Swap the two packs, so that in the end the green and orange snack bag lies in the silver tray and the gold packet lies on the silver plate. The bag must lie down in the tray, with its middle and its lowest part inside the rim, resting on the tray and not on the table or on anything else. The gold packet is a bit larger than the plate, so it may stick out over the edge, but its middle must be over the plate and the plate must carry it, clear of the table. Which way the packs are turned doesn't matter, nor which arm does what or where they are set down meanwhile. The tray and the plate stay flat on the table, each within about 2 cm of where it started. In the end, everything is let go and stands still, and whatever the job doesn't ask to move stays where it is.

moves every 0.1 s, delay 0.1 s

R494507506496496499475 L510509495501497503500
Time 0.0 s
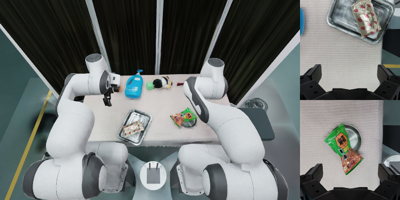C557 R568716386499600499498499400085e565628269 L440714388503600497502497400085e440628271

R489515511492492498475 L521518490501494505500
R487517513491491498477 L524522488501494506500
R485523518489489497493 L530529483501493506500
R484527522487488497500 L532532480502493506500
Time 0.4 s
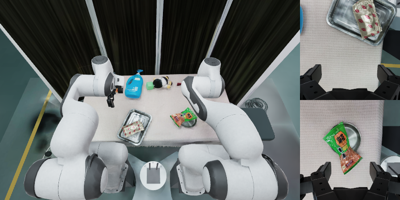C557 R564719388501600495503495400060e565626275 L445718387498600497506497400085e442628271

R485529523487487496500 L533532479503492505500
R485531524487487496500 L534534478503492506500
R486532525487486496500 L534535477503492506500
R487531524488487496500 L532535478503492505500
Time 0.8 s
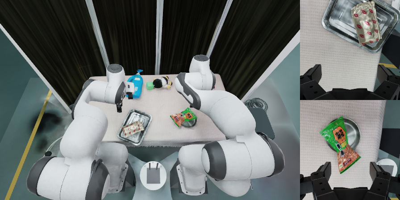C557 R560725391504599485512485402060e565622288 L453726383491600498513499401085e443628270

R488532523488486496500 L531537478503491505500
R488533522488486495500 L529539479503491505500
R489533521488487495500 L528539480502491505500
R489535519487487495500 L527543481501492506500
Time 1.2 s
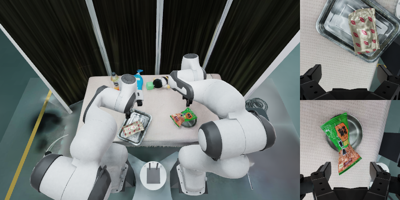C557 R555733396509597476522475406060e564620304 L462735379485599501520504402085e445629270

R490536517487486496500 L526546482500492506500
R492535515487486496500 L526548483499492505500
R494536511487486496500 L523551483499491505500
R497536507487487496500 L520553484498491504500
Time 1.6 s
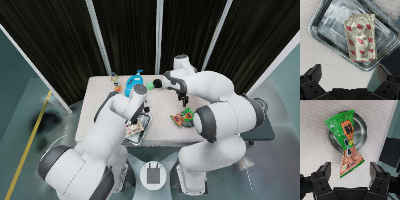C557 R551743400515594468532465412060e562622319 L469746375477597503527509404085e448627274

R498534505487488496500 L515551485498491504500
R500526504489490496500 L508539490498493504500
R502522502491491496500 L501534494498494504500
R504518500492492497500 L497529497499495504500
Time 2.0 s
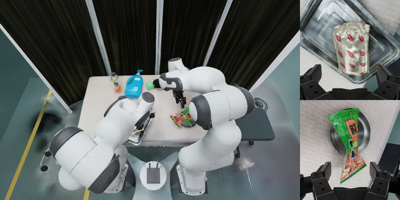C557 R550753401521590461539456419060e560625331 L474759370473596500534510406085e453624286

R505515498492492497500 L497527499500496504500
R505513497493492497500 L497525498500497503500
R505512498494493497500 L498522497499497502500
R504511498494494498500 L499519497499497502500
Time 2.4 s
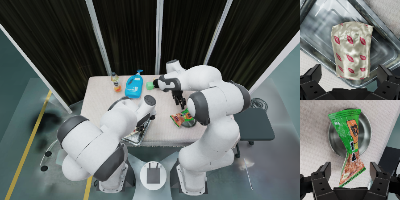C557 R550757400525587458542452423060e559626335 L473765370470595500536512408085e455622294

R504510499494494498500 L498517497499497502500
R504510499495494498500 L499516497499498502500
R504510499495494498500 L500516498
R504509499495495498500 L501515498499498501500
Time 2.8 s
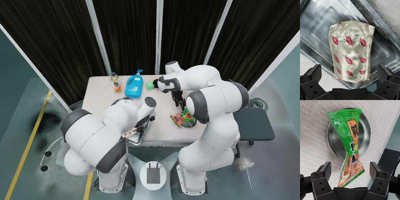C557 R551759399526586457544449426060e559627337 L472768370468595500538513408085e456622299

R503507500496496498500 L501512498
R503505501496496498500 L502509498
R503504502497496498500 L502507499
R503503502497496498500 L502505499
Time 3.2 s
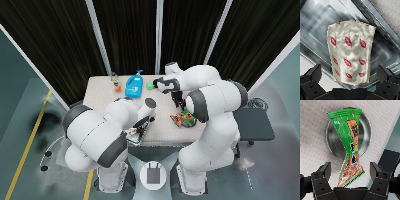C557 R551760399527586456544449426060e559628338 L471770370468595499539513409085e456622301

R503503501497497498500 L503505499
R503503501497497498500 L503505499
R503503501497497498500 L502505499
R503503501497497498500 L502505499
R503503501497497498500 L502505499
R503503501497497498500 L502505499
R502503501497497499500 L502505499
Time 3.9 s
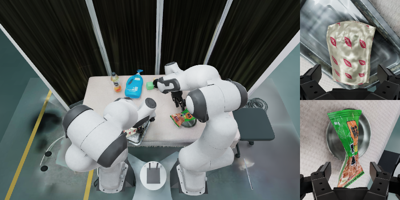C557 R551760399528585456544448427060e559628338 L472770370468595500539513409085e456622302

R500503501 L502504499
R500502501 L502503500
L502502500
hold
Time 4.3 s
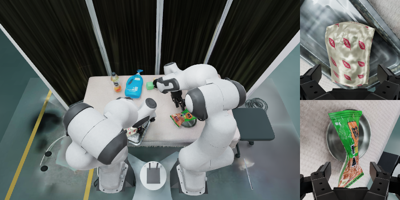C557 R552761399529584455545446429060e558629340 L472771369468595499539512409085e456622304

hold
hold
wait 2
R505511493 L497508499
R510521486 L496515498
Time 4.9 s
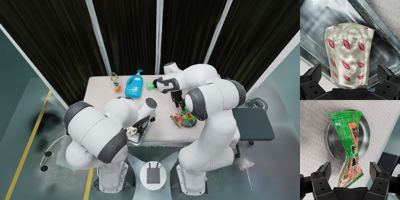C557 R552761399529584454546446430060e558629340 L472771370467595499539512409085e456622305

R510522486 L497515496
R511527484 L496521494
R511528485 L494522494
R511527486 L493522495
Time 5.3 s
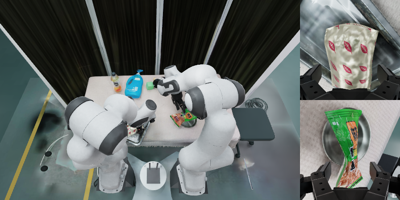C557 R554766395531583453546444431060e558630342 L471776370466594501538515409085e455622313

R510524487503501501500 L494520494497499499500
R509521488503502500500 L496517494497499499500
R507515491503502500500 L499512496
R506513492503502500500 L500509498
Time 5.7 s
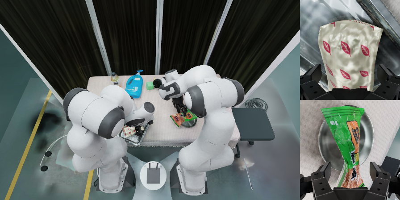C557 R556772392531583453547444432060e559631344 L469781369467594499539513409085e451623323

R506512493503503500500 L499507499
R506513493503503500500 L496507500
R507514493503503500500 L494508500
R507515493503503500500 L493508499
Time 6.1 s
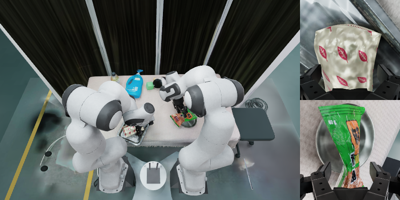C557 R557774391531583453547444432060e559631345 L470783369468595500538513409085e448624328

R506513494503503500500 L493507498
R504510495503503500500 L494505498
R503507496504503500500 L494503498
R503506497504503500500 L494502498
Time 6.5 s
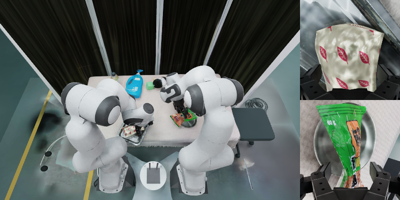C557 R557775390531583453547444432060e559631345 L469784369469595500539512409085e447624331

R503505497504503500500 L494501499
R503505496503503500500 L494501499
R503505496503503499500 L494501499
R503505496503503499500 L494501499
R503505496503503499500 L494501499
R503505496503503500500 L494501499
R503505496503503500500 L494501499
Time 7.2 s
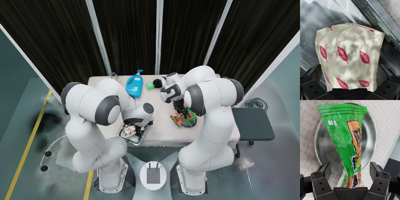C557 R557776391530583453547444432060e559631345 L469784369468595499539512409085e447624331

R503504496503502500500 L496501499
R503503497503502500500
R503502498503502500500
R503502498503502500500
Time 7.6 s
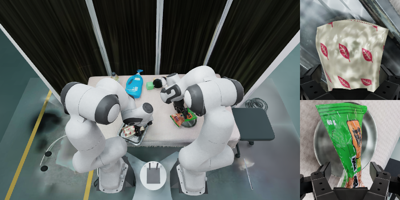C557 R557776390530583453547445432060e559631345 L468785369468595498540512409085e446625332

R503502498503502500500
R503502498503502499500
R502501498502502499500
R502501497502502500500
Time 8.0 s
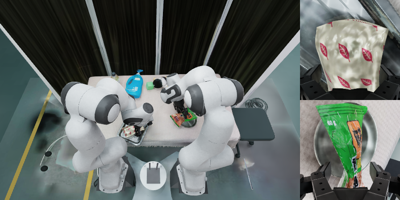C557 R558776390530583454547445431060e559631345 L468785369467594498539512409085e446625332

R502501497502502500500
R502501497502502500500
R502501497502502500500
R502501497502502500500
R502501497502502500460 L500499500500500500460
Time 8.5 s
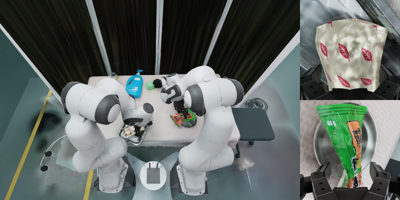C557 R558777390530583454547445431060e559631345 L468785369467594498539512409085e446625332

R502501498502502500460 L500499500500500500460
R501500498502502500460 L500499500500500500460
R501499499501501500460 L498500499500500500460
R500498500501500500473 L497500496500499500460
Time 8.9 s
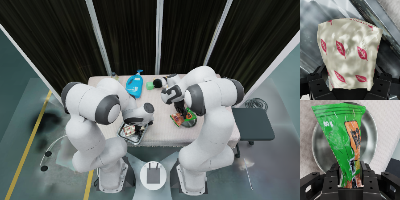C557 R558777390530584454546445430024e559631345 L469784370467594499538513408060e447625332

R500500500500500500476 L500500500500500500460
R500500500500500500476 L500500500500500500460
R500500500500500500476 L500500500500500500460
L500500500500500500460
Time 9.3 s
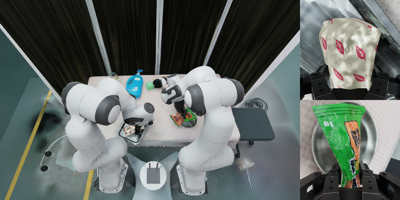C557 R558777390530584454546445430024e559631345 L469784370467594500538513408058e447625331

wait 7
R500493500 L500494499
R500486500 L500487499
R501469500 L501470499
R502452500 L500455499501501500460
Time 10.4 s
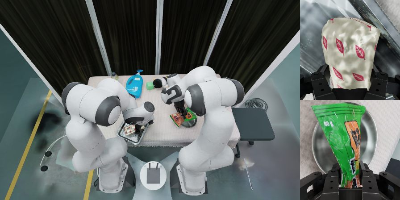C557 R558777390530584454546445430024e559631344 L470783370468595497539510409055e448624328

R507437501 L502441501504502502460e532494375
R511428503 L503430503507503503460e521499368
R508443502 L500442506510503503460
R503463500499500503490 L496461506510502502460
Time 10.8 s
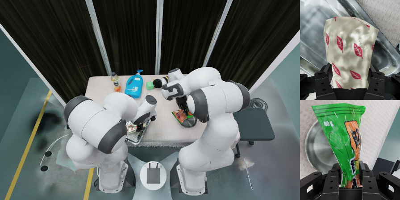C557 R561763391532583455544445429024e560627336 L474770369469595493539506408049e455622309

R498482498498500504490 L492482503506500501460
R495493495497500504490 L489497498
R494497494496500504490 L490503496
R494497495496500504490 L492503496
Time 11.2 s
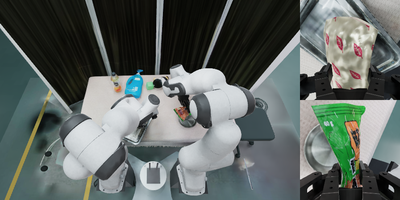C557 R563757392533584457544446428024e561625331 L474762372466594500537514408049e456623294

R494497495496500504490 L494503497
R494497495496500504490 L495502498
R494497495496500504490 L496501499
R494497495497500504490 L496500500
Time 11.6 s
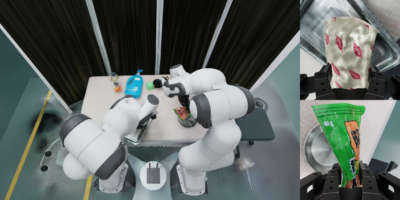C557 R563757392532584456545446429023e561625331 L473763371466594499538513408050e456623294

R495497497497500503490 L496500500
R496497499 L496500500
R497497499 L496500500501500499460
R497497500 L496500500501500499460
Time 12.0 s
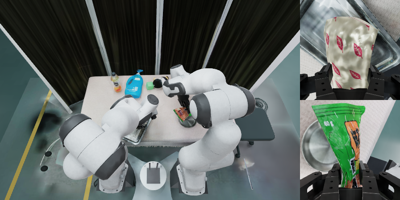C557 R562757391531584455546445430023e561625331 L473763371466594499538512408049e456623294

R497497500 L496500500501500499460
R497497501 L496500501
R496497501 L496499501
R497497501 L496499502
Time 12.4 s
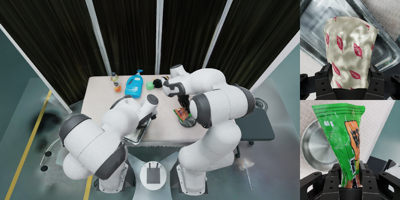C557 R562757390531583454546445430023e561625331 L473763370467594498538511408049e456623293

R497497502 L497499502
R498497502 L497499502
R498497502 L497499502
R511497504500505501490 L510497504503503500490
R524497506500510501490 L524496506504507499490
R538496508500512501490 L538494508505509500490
R546496510500513501490 L548493510505510500490
R543497510500511501490 L549493510504509500490
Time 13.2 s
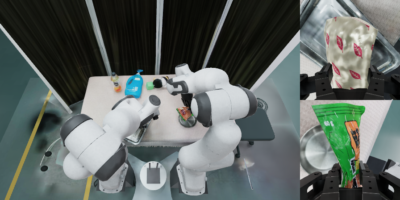C557 R569756391527584452540445427023e563625331 L478762371468595502532514406048e457623293

R542498511499510500490 L551496510504507500490
R541499511499510500490 L551498510503506501490
R542501513499509499490 L552500510502506501490
R545502513499509499490 L553501510501506500490
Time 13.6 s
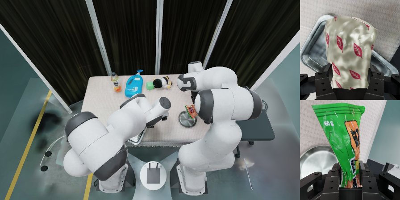C557 R584754393519584450531446421023e567625332 L494759374468594512522520404048e458623297

R548502514498509499490 L555501511500505500490
R549502514498509499490 L555501511500505499490
R549502514498509499490 L556502510500505499490
R549502514498509499490 L557502510500505498490
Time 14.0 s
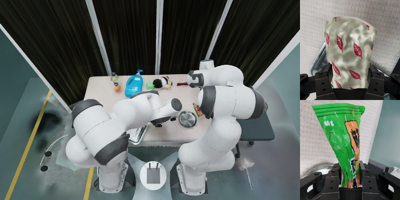C557 R596754396514584448524446419023e570626335 L506759377467593517514523404048e458622308

R549502514498509499490 L558503509499505498490
R549502515498509499490 L559503509499505497490
R549502515499509499490 L560504508499505498490
R548502515499509499490 L559504507500505498490
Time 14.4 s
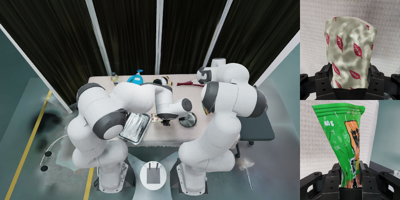C557 R613754398509584447514446417023e575629340 L522758380470593521506524403048e457625328

R542502514499509500490 L558505508501505499490
R536502513498510500490 L558505510502505499490
R531502513498510500490 L557505511503505499490
R524503512499510500490 L558507512504505499490
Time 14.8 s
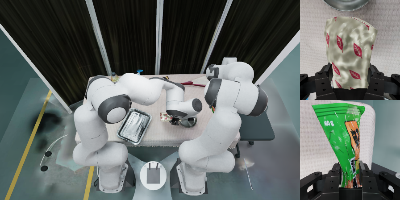C557 R624753400504584446506446416023e579632344 L535759382472593523500524403048e459631341

R520503512499510500490 L558510513504506499490
R517503510499510500490 L557511513504506499490
R511502509499508500490 L556517513504505499490
R507502508499505500490 L553521513504504499490
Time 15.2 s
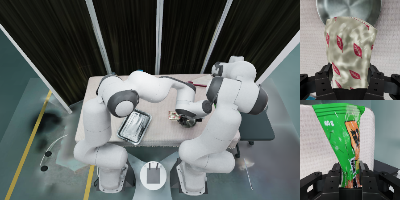C557 R630754402498584446499446416023e582635348 L551761384474592528491527404048e467639350

R503502507499503499490 L548523512503503499490
R501502506 L540521510503502499490
R500502505 L531521510
R500502505 L523520509503499499490
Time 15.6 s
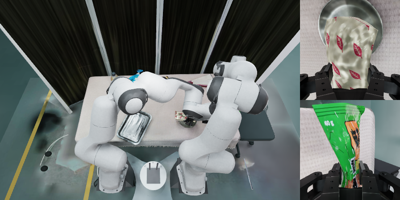C557 R631754402497584446498446416023e582635349 L561767386475592530486527405048e474646355

R500502505 L518518509503498498490
R500502505 L516516508503498498490
R500502505 L515513508503498498490e514514503
R500502505 L515510507504498498490e512511502
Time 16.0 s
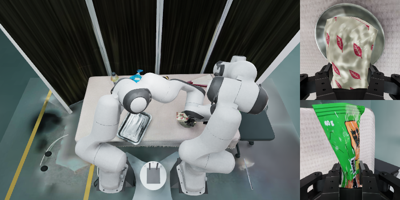C557 R631754402497584446498446416023e582636349 L563772386475592529486526405048e477650357

R500502505 L514509506504498498490
R500501503 L514509505503499497490
L513510505503499497490
L512510506503499497490
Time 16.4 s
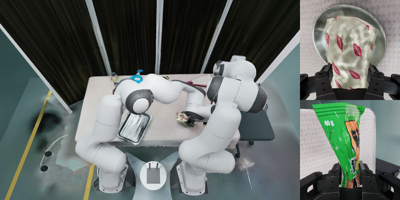C557 R631754403497584445496445417023e583636350 L563774387474592529486527405048e479651357

L512508506503498497490
L513506505503498497490
L514504505504499497490
L514502505504499497490
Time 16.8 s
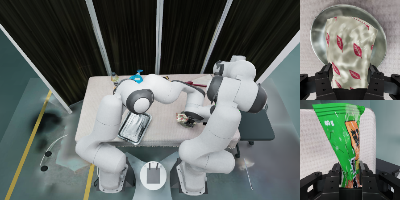C557 R631754404497583445496445417023e583637350 L563776387474592529486526404048e479652358

L513502505504499497490
L512502505503499497490
L512502506503499497490
L512502506503499497490
L512502506503499497490
L512502505503499497490
L512502505503499497490
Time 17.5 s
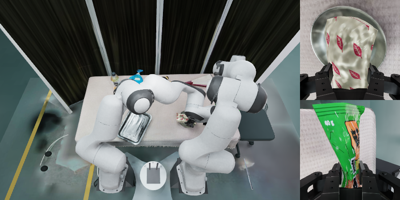C557 R631754404497583445496445417023e583637350 L563776387474592530486527405048e480653358

L510502504503499497490
L509502503502499497490
L508502503502499498490
L508502503502499498490
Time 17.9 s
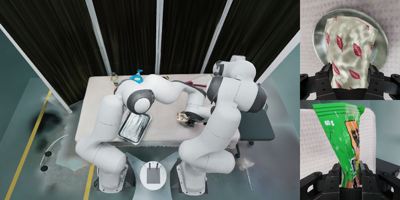C557 R631754404497584445496445417023e583637350 L564776387475592530487528405048e480653358

L508502503502499498490
L508501503502499498490
L507501503502499498490
L507501503502499498490
L507501503502499498490
L507501503502499498490
L507501503502499498490
L507502502
L505502501
L503502500
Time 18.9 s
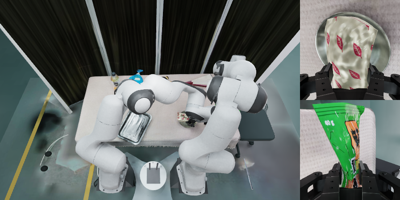C557 R631754404497584445496445417022e583636350 L565776388476592531488529405048e480654358

hold
hold
hold
hold
L501499500500500500537
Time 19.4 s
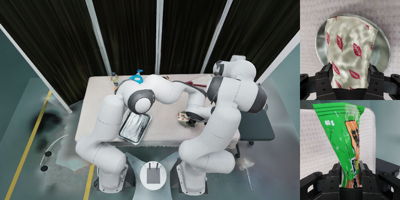C557 R631754404497584445496445417022e583636350 L566776388476592532488529405048e481654358

L501500500500500500537
L500500500500500500537
L500500500500500500528
L500500500500500500515
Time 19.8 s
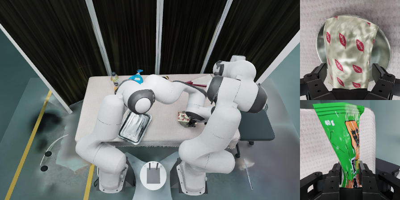C557 R631754403497583445496445417022e583636350 L566776388476592532488530405082e481654358

hold
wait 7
L503487495
L506473490
L507470489
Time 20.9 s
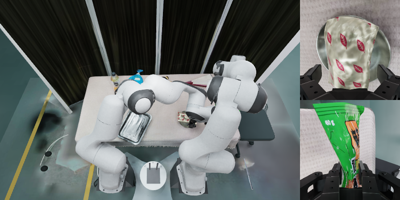C557 R631754403497583445496445417022e582636350 L567776388477592532488530405085e481654358

L502458486
L495451483
L490445481
L488455485
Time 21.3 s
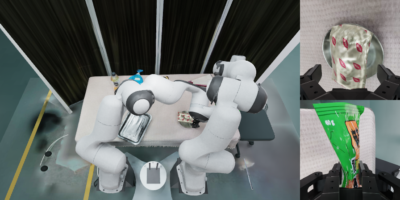C557 R631754403497583445496445417022e582636350 L571765384478592533489531406085e480650355

R491500499500497500490 L474459487498500503500
R482500498500493500490 L460465488497500503500
R474500496500490500490 L448466488496501503500
R478500497500491500490 L452473490497501503500e466461469
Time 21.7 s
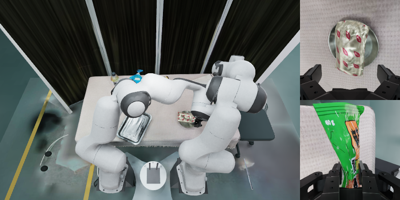C557 R628754403498583445498445417022e581636350 L570756382478592533490531406085e476644351

R474499494500490499490 L449476491497501501500e464459462
R472498493500489498490 L445480490497501500500
R467498491500488498490 L440481489496501499500
R473498493500490498490 L446484491497501500500
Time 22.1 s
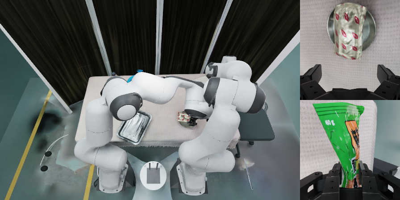C557 R617755402502583445507445417022e577633346 L559749380480594529491527404085e467634343

R470498492500490498490 L442486494498501501500
R468498492500489497490 L440488494498500501500
R463499492500489497490 L437490493497500500500
R471499493500491497490 L444492496
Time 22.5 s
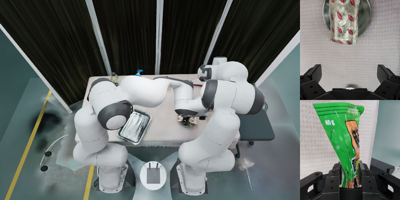C557 R606754399507583445515444418022e574630342 L548745379484596523491522403085e460627330

R469498494500490497490 L440492499501500502500
R468498493500490497490 L439492498501500502500
R464498493501489497490 L436492497501500501500
R472498495501491497490 L445493500
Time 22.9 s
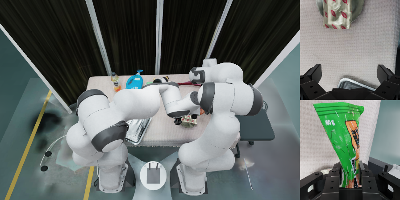C557 R596755397512583445521444420022e570628339 L537743378485597519491518402085e458623313

R470498495501490497490 L444492500502499500500
R469497495501490497490 L444492497500499499500
R464498494501489497490 L441492495498499498500
R472498496501491497490 L450494496
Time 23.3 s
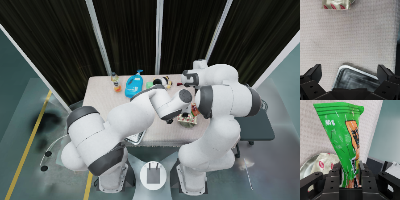C557 R584754395517582446528443422022e567626336 L524740378485597519492518402085e456622297

R470498496501490497490 L449494496499499498500
R468498496501490497490 L448494494499499497500
R463498496501489498490 L444493492498500496500
R471498497501491498490 L452494492498500497500
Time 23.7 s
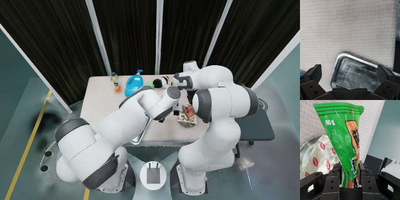C557 R573754393522582448535443426022e564625333 L512738379487598516493516401085e451623288

R469498497501491498490 L450493491498499497500
R466498496501491498490 L449493489498499497500
R461499496501490498490 L445493488496499497500
R468499497501492499490 L454495488497499497500
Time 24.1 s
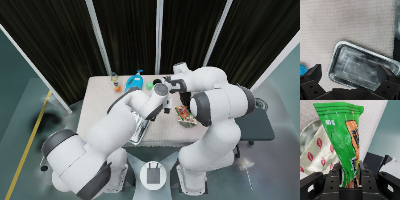C557 R563754391528582450541443429022e561625332 L500736379490598514493514401085e446624280

R465498496501492499490 L453494488497499497500
R463498496500491499490 L453494487497500496500
R458498495500491500490 L448494486496500496500
R465498496500493500490 L458496486496500496500
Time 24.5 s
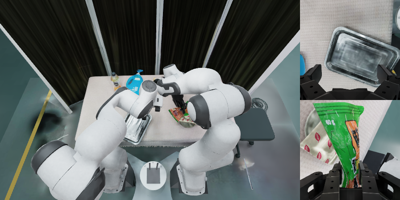C557 R552755389534582453548442434022e558625331 L488733379491599512494511401085e441627274

R462498495500493500490 L457496486497499495500
R460498495499493500490 L455496486497500496500
R454498495499491500490 L450494488496499495500
R460498496499493499490 L458495491497499496500
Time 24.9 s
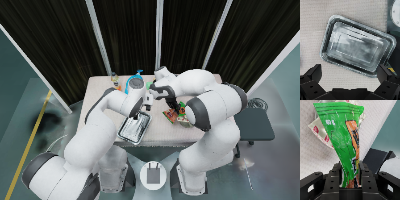C557 R542754387538582457554443438022e556625330 L476731377494600508494507400085e437630267

R456498496499493499490 L455494493498498497500e503519470
R453499495498492499490 L452494495498498497500e508517472
R447499494498490498490 L446493495498498498500
R454500495497492498490 L455495496498498498500
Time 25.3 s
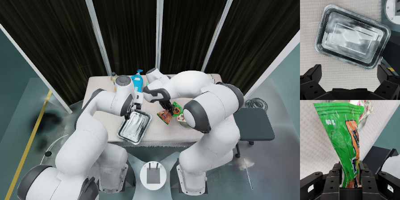C557 R532754385541583461559444442022e553625329 L465729376498600504494504400085e436633262

R452501496497492498490 L455495493
R453501499497492498490 L455495491498500498500
R500500500500500500490 L500500500500500500500
R500500500 L500500500
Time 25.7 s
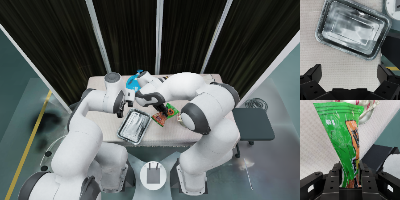C557 R522754382544583465563444446022e551625329 L456727377500600503497503400085e437634260

R508501501 L508501500
R506500502 L506502498
R503499503 L505503497
R500498503 L504504497
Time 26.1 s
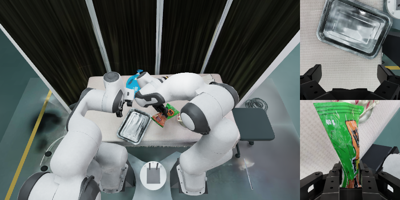C557 R523754381545582464562443446022e551625329 L456726378499600504496504400085e437634260

R499498503 L504504497
R499498502 L504504497
R499499502 L504504497
R499499502 L504504497
R499499502 L504504497
R499499502 L503504497
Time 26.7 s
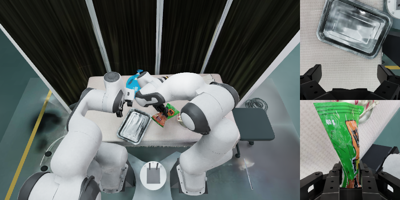C557 R524754381544582464562443446021e551625329 L456726378499600504496504400085e437634260

R499499502 L502504497
R499499502 L500503498
R498499501 L499503498
R498499501 L499502499
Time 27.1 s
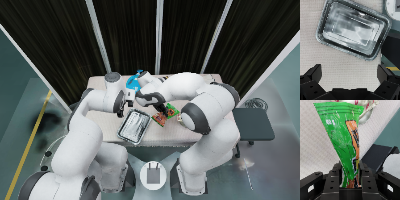C557 R524754382544582464562443445021e551625329 L457727378500600503497503400085e437634260

R498500500
hold
hold
hold
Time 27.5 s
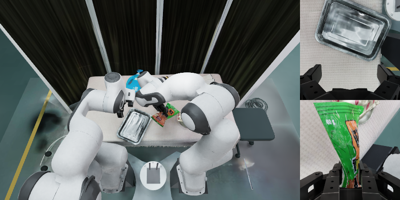C557 R524754382544583465562444445021e551625329 L457727377500600503497503400085e437634260

hold
R498500500 L484498498
R496500500 L469495496
R496500500 L466494496
R493500500499499500490 L456492493
R490500500499498500490 L450489491
R488500499499497499490 L445487488501503502500
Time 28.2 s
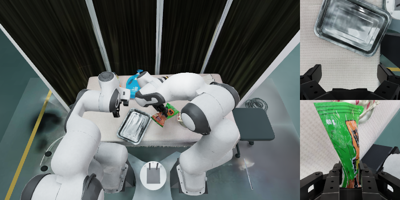C557 R523754381544583465563444446021e551625329 L448727377501600502499502400085e439635259

R489500500 L455489489501503502500
R483501500499497499490 L455489488501503502500
R477501500498496498490 L454489488501503502500
R471501500498495497490 L448488487500503502500
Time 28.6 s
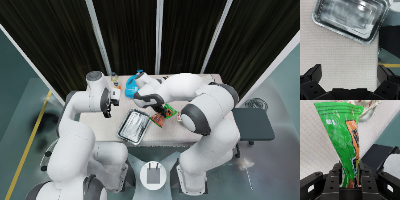C557 R520753380545583467565444448021e550625329 L436725376501600502499502400085e441636257

R475502500497496497490 L457489488500503502500
R470504499497496496490 L455487489500503502500
R467505499496496496490 L453486489500503502500
R461505499496496495490 L448484489500503502500
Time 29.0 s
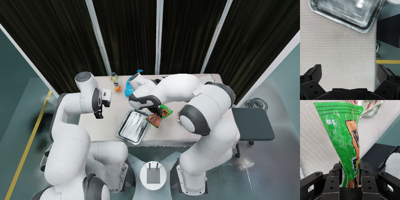C557 R512753379546583469567444451021e548626330 L425724374501600501499501400085e443637256

R468505500496497495490 L457486490500502502500
R465505500496496495490 L455486490500502502500
R462506500496496495490 L453487489499503502500
R457506500496495495490 L447486488498503502500
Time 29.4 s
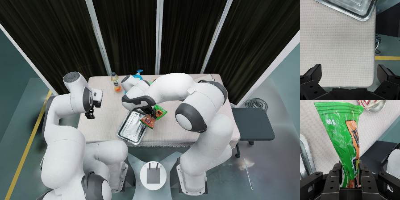C557 R502753377548582470569443455021e544629334 L414721372501600503499503400085e445637256

R465506501497496495490 L455488489498503502500
R464508501497496494490 L453489490497502502500
R463510502498495494490 L451490490497503502500
R459511502498494494490 L445490490496503502500
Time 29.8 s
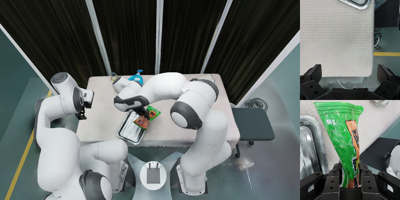C557 R491753375550581470570442459021e539632338 L403718370501600504499504400085e445637257

R468510504498495494490 L453492491496502501500
R466514504498495494490 L456492491496502501500
R464518504499494493490 L458493491496502502500
R461520504499494493490 L458493490496503502500
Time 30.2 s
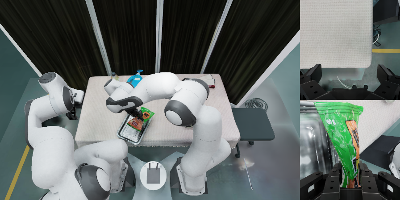C557 R482755374552580471571441463021e534636341 L394717369502600504499504400085e445635260

R461530503499493493490 L467494491496503502500
R465537503499493493490 L475495491496503502500
R472540504499494493490 L482496492496502502500
R481534506499495493490 L486497492496502502500
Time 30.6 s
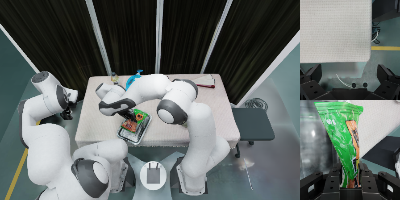C557 R470762372555579474573439469021e526644346 L388716368502600503499503400085e444633262

R489530508499497494490 L487497492497502502500
R495526509500498494490 L487497492497503502500
R499523510501499495490 L487497492497503502500
R500521509502499495490 L487497492497503502500
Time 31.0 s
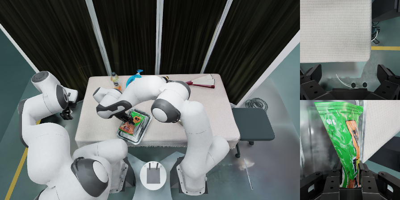C557 R468769371557578473572437471021e522650350 L387716368502600503499503400085e444632263

R499520508502499495490 L487497492497502502500
R498518508503498496490 L487497492497502502500
R498518508503498496490 L489497493498502501500
R498519508503498497490 L491497494498502501500
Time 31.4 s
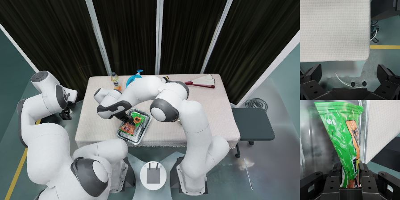C557 R468772372558577472571436471021e520652351 L386716368501600502498502400085e444632263

R498520508503498497490 L491498494498502501500
R498520508503498497490 L492498494498502501500
R498517507503498496490 L492498494
R498514507503499496490 L492498494
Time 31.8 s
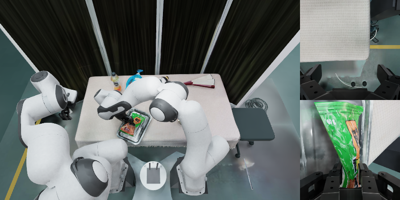C557 R468774372557577472572436471021e520653352 L386716368501600502498502400085e444632263

R498512508503499497490 L492498495
R498511508502498497490 L492498495
R499511508502498497490 L493498496
R499511508502498497490 L494498497
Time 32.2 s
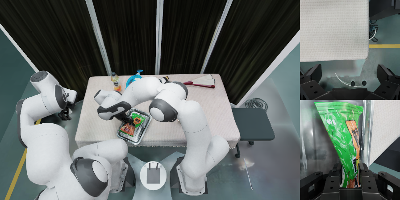C557 R468775372558577472571436471021e520654352 L386716367501600501497501400085e444632263

R499511508502498497490 L495499497
R499511508502498497490 L496499498
R499511508502498497490 L497499498
R498510506502499497490 L497499498
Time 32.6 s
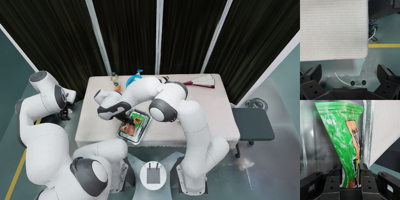C557 R468775373558577474571436471021e519654352 L385715367500600501497501400085e443632263

R498508503 L497499498
R499503501 L497499498
R500502501 L497500498
R500502501 L497500499
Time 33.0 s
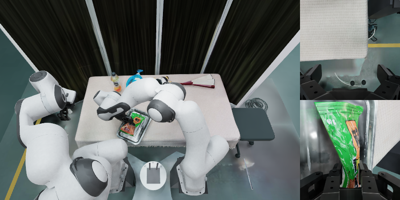C557 R468777373559576474571435471021e518656352 L385715366500600500497500400085e443632263

R500502501
R500502501
R500502501
R500502501
R500502501
R500502501
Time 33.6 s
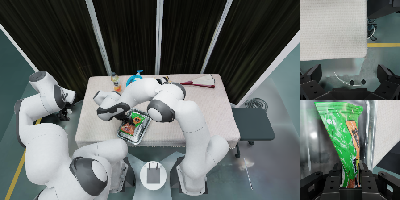C557 R467777373560576474570435471021e518656352 L384715366500600500496500400085e443632263

R501502501
R501502501
R501502501
R501502501
R501502501500500500539
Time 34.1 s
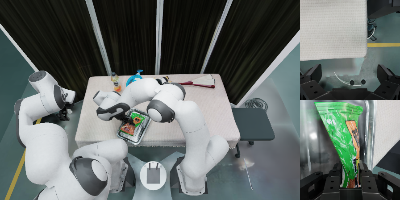C557 R468777373560576475570435471021e517656352 L384715366500600500496500400085e443632263

R500502501500500500539
R500502501500500500539
R500501499499499501528
R499498498499499501514
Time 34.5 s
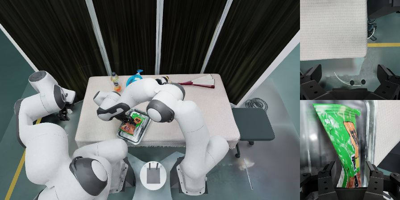C557 R468778374561575475569434470059e517657353 L384715366500600500496500400085e443632263

R498496498
R498494498
R498494498
R499494498
R499495498
R499495498
R499495498
R499495498
R491484502
R484473505
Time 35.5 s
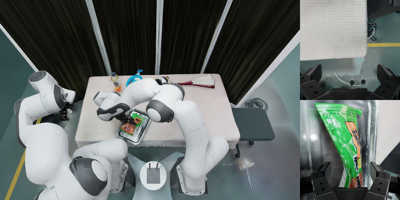C557 R468779374561575475569434470060e517657353 L384715366500600500496500400085e443632263

R483454505502499507500
R485439503503499512500
R493432499504499515500
R501429495504499517500
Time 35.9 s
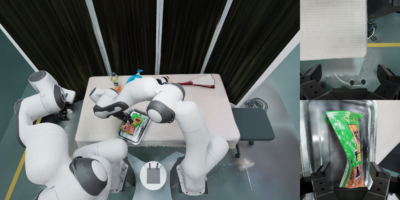C557 R461770378556580479573440467060e518654350 L384715366500600500496500400085e443632263

R509442491502500515500
R515457488500500511500
R516477486498500507500
R514491486497499504500
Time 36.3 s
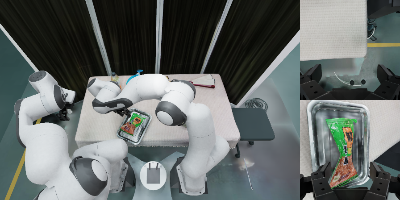C557 R459752379546588484580452464060e526642344 L384715366500600500496500400085e443632263

R511499486496499503500
R509501487495499503500
R508499488496500503500
R507498489496500503500
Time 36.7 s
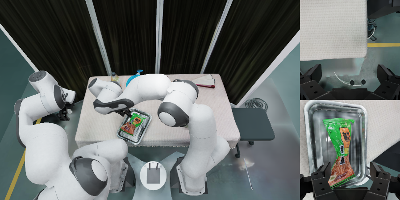C557 R460752379545588485580452464060e527640342 L384715366500600500496500400085e443632263

R506497489496500503500
R507497489496500503500
R507497489496500503500
R507497489496500503500
R507497489496500503500
R507497489496500503500
R507496491497499502500
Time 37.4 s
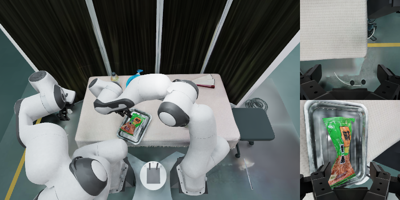C557 R460752378544588483581453465060e528640342 L384715366500600500496500400085e443632263

R507495493
R504496496
R502498496
R501499497
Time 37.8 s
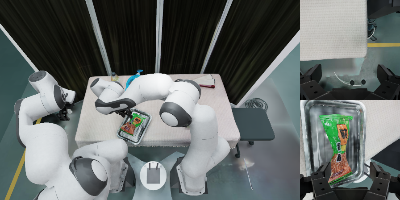C557 R462751377544588483581453465060e529639341 L384715366500600500496500400085e443632263

R501500497
R501500498
R500499498
R500499498
R500499498
R500499498
R500499498
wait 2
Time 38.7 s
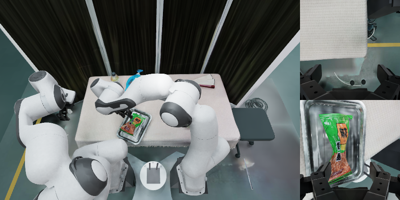C557 R462751376543588482581453466060e529638341 L384715366500600500496500400085e443632263

hold
hold
hold
hold
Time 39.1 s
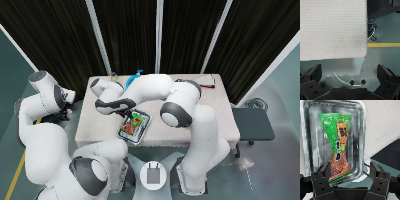C557 R462751376543588482582453466060e530638341 L384715366500600500496500400085e443632263

hold
hold
hold
hold
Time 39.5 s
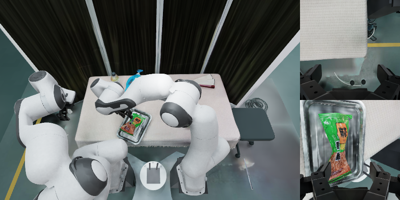C557 R462751376543588482582453466060e530638341 L384715366500600500496500400085e443632263

hold
hold
hold
hold
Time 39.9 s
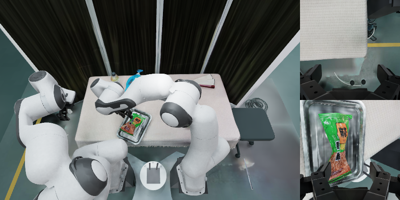C557 R462751376543588482582453466060e530638341 L384715366500600500496500400085e443632263

done
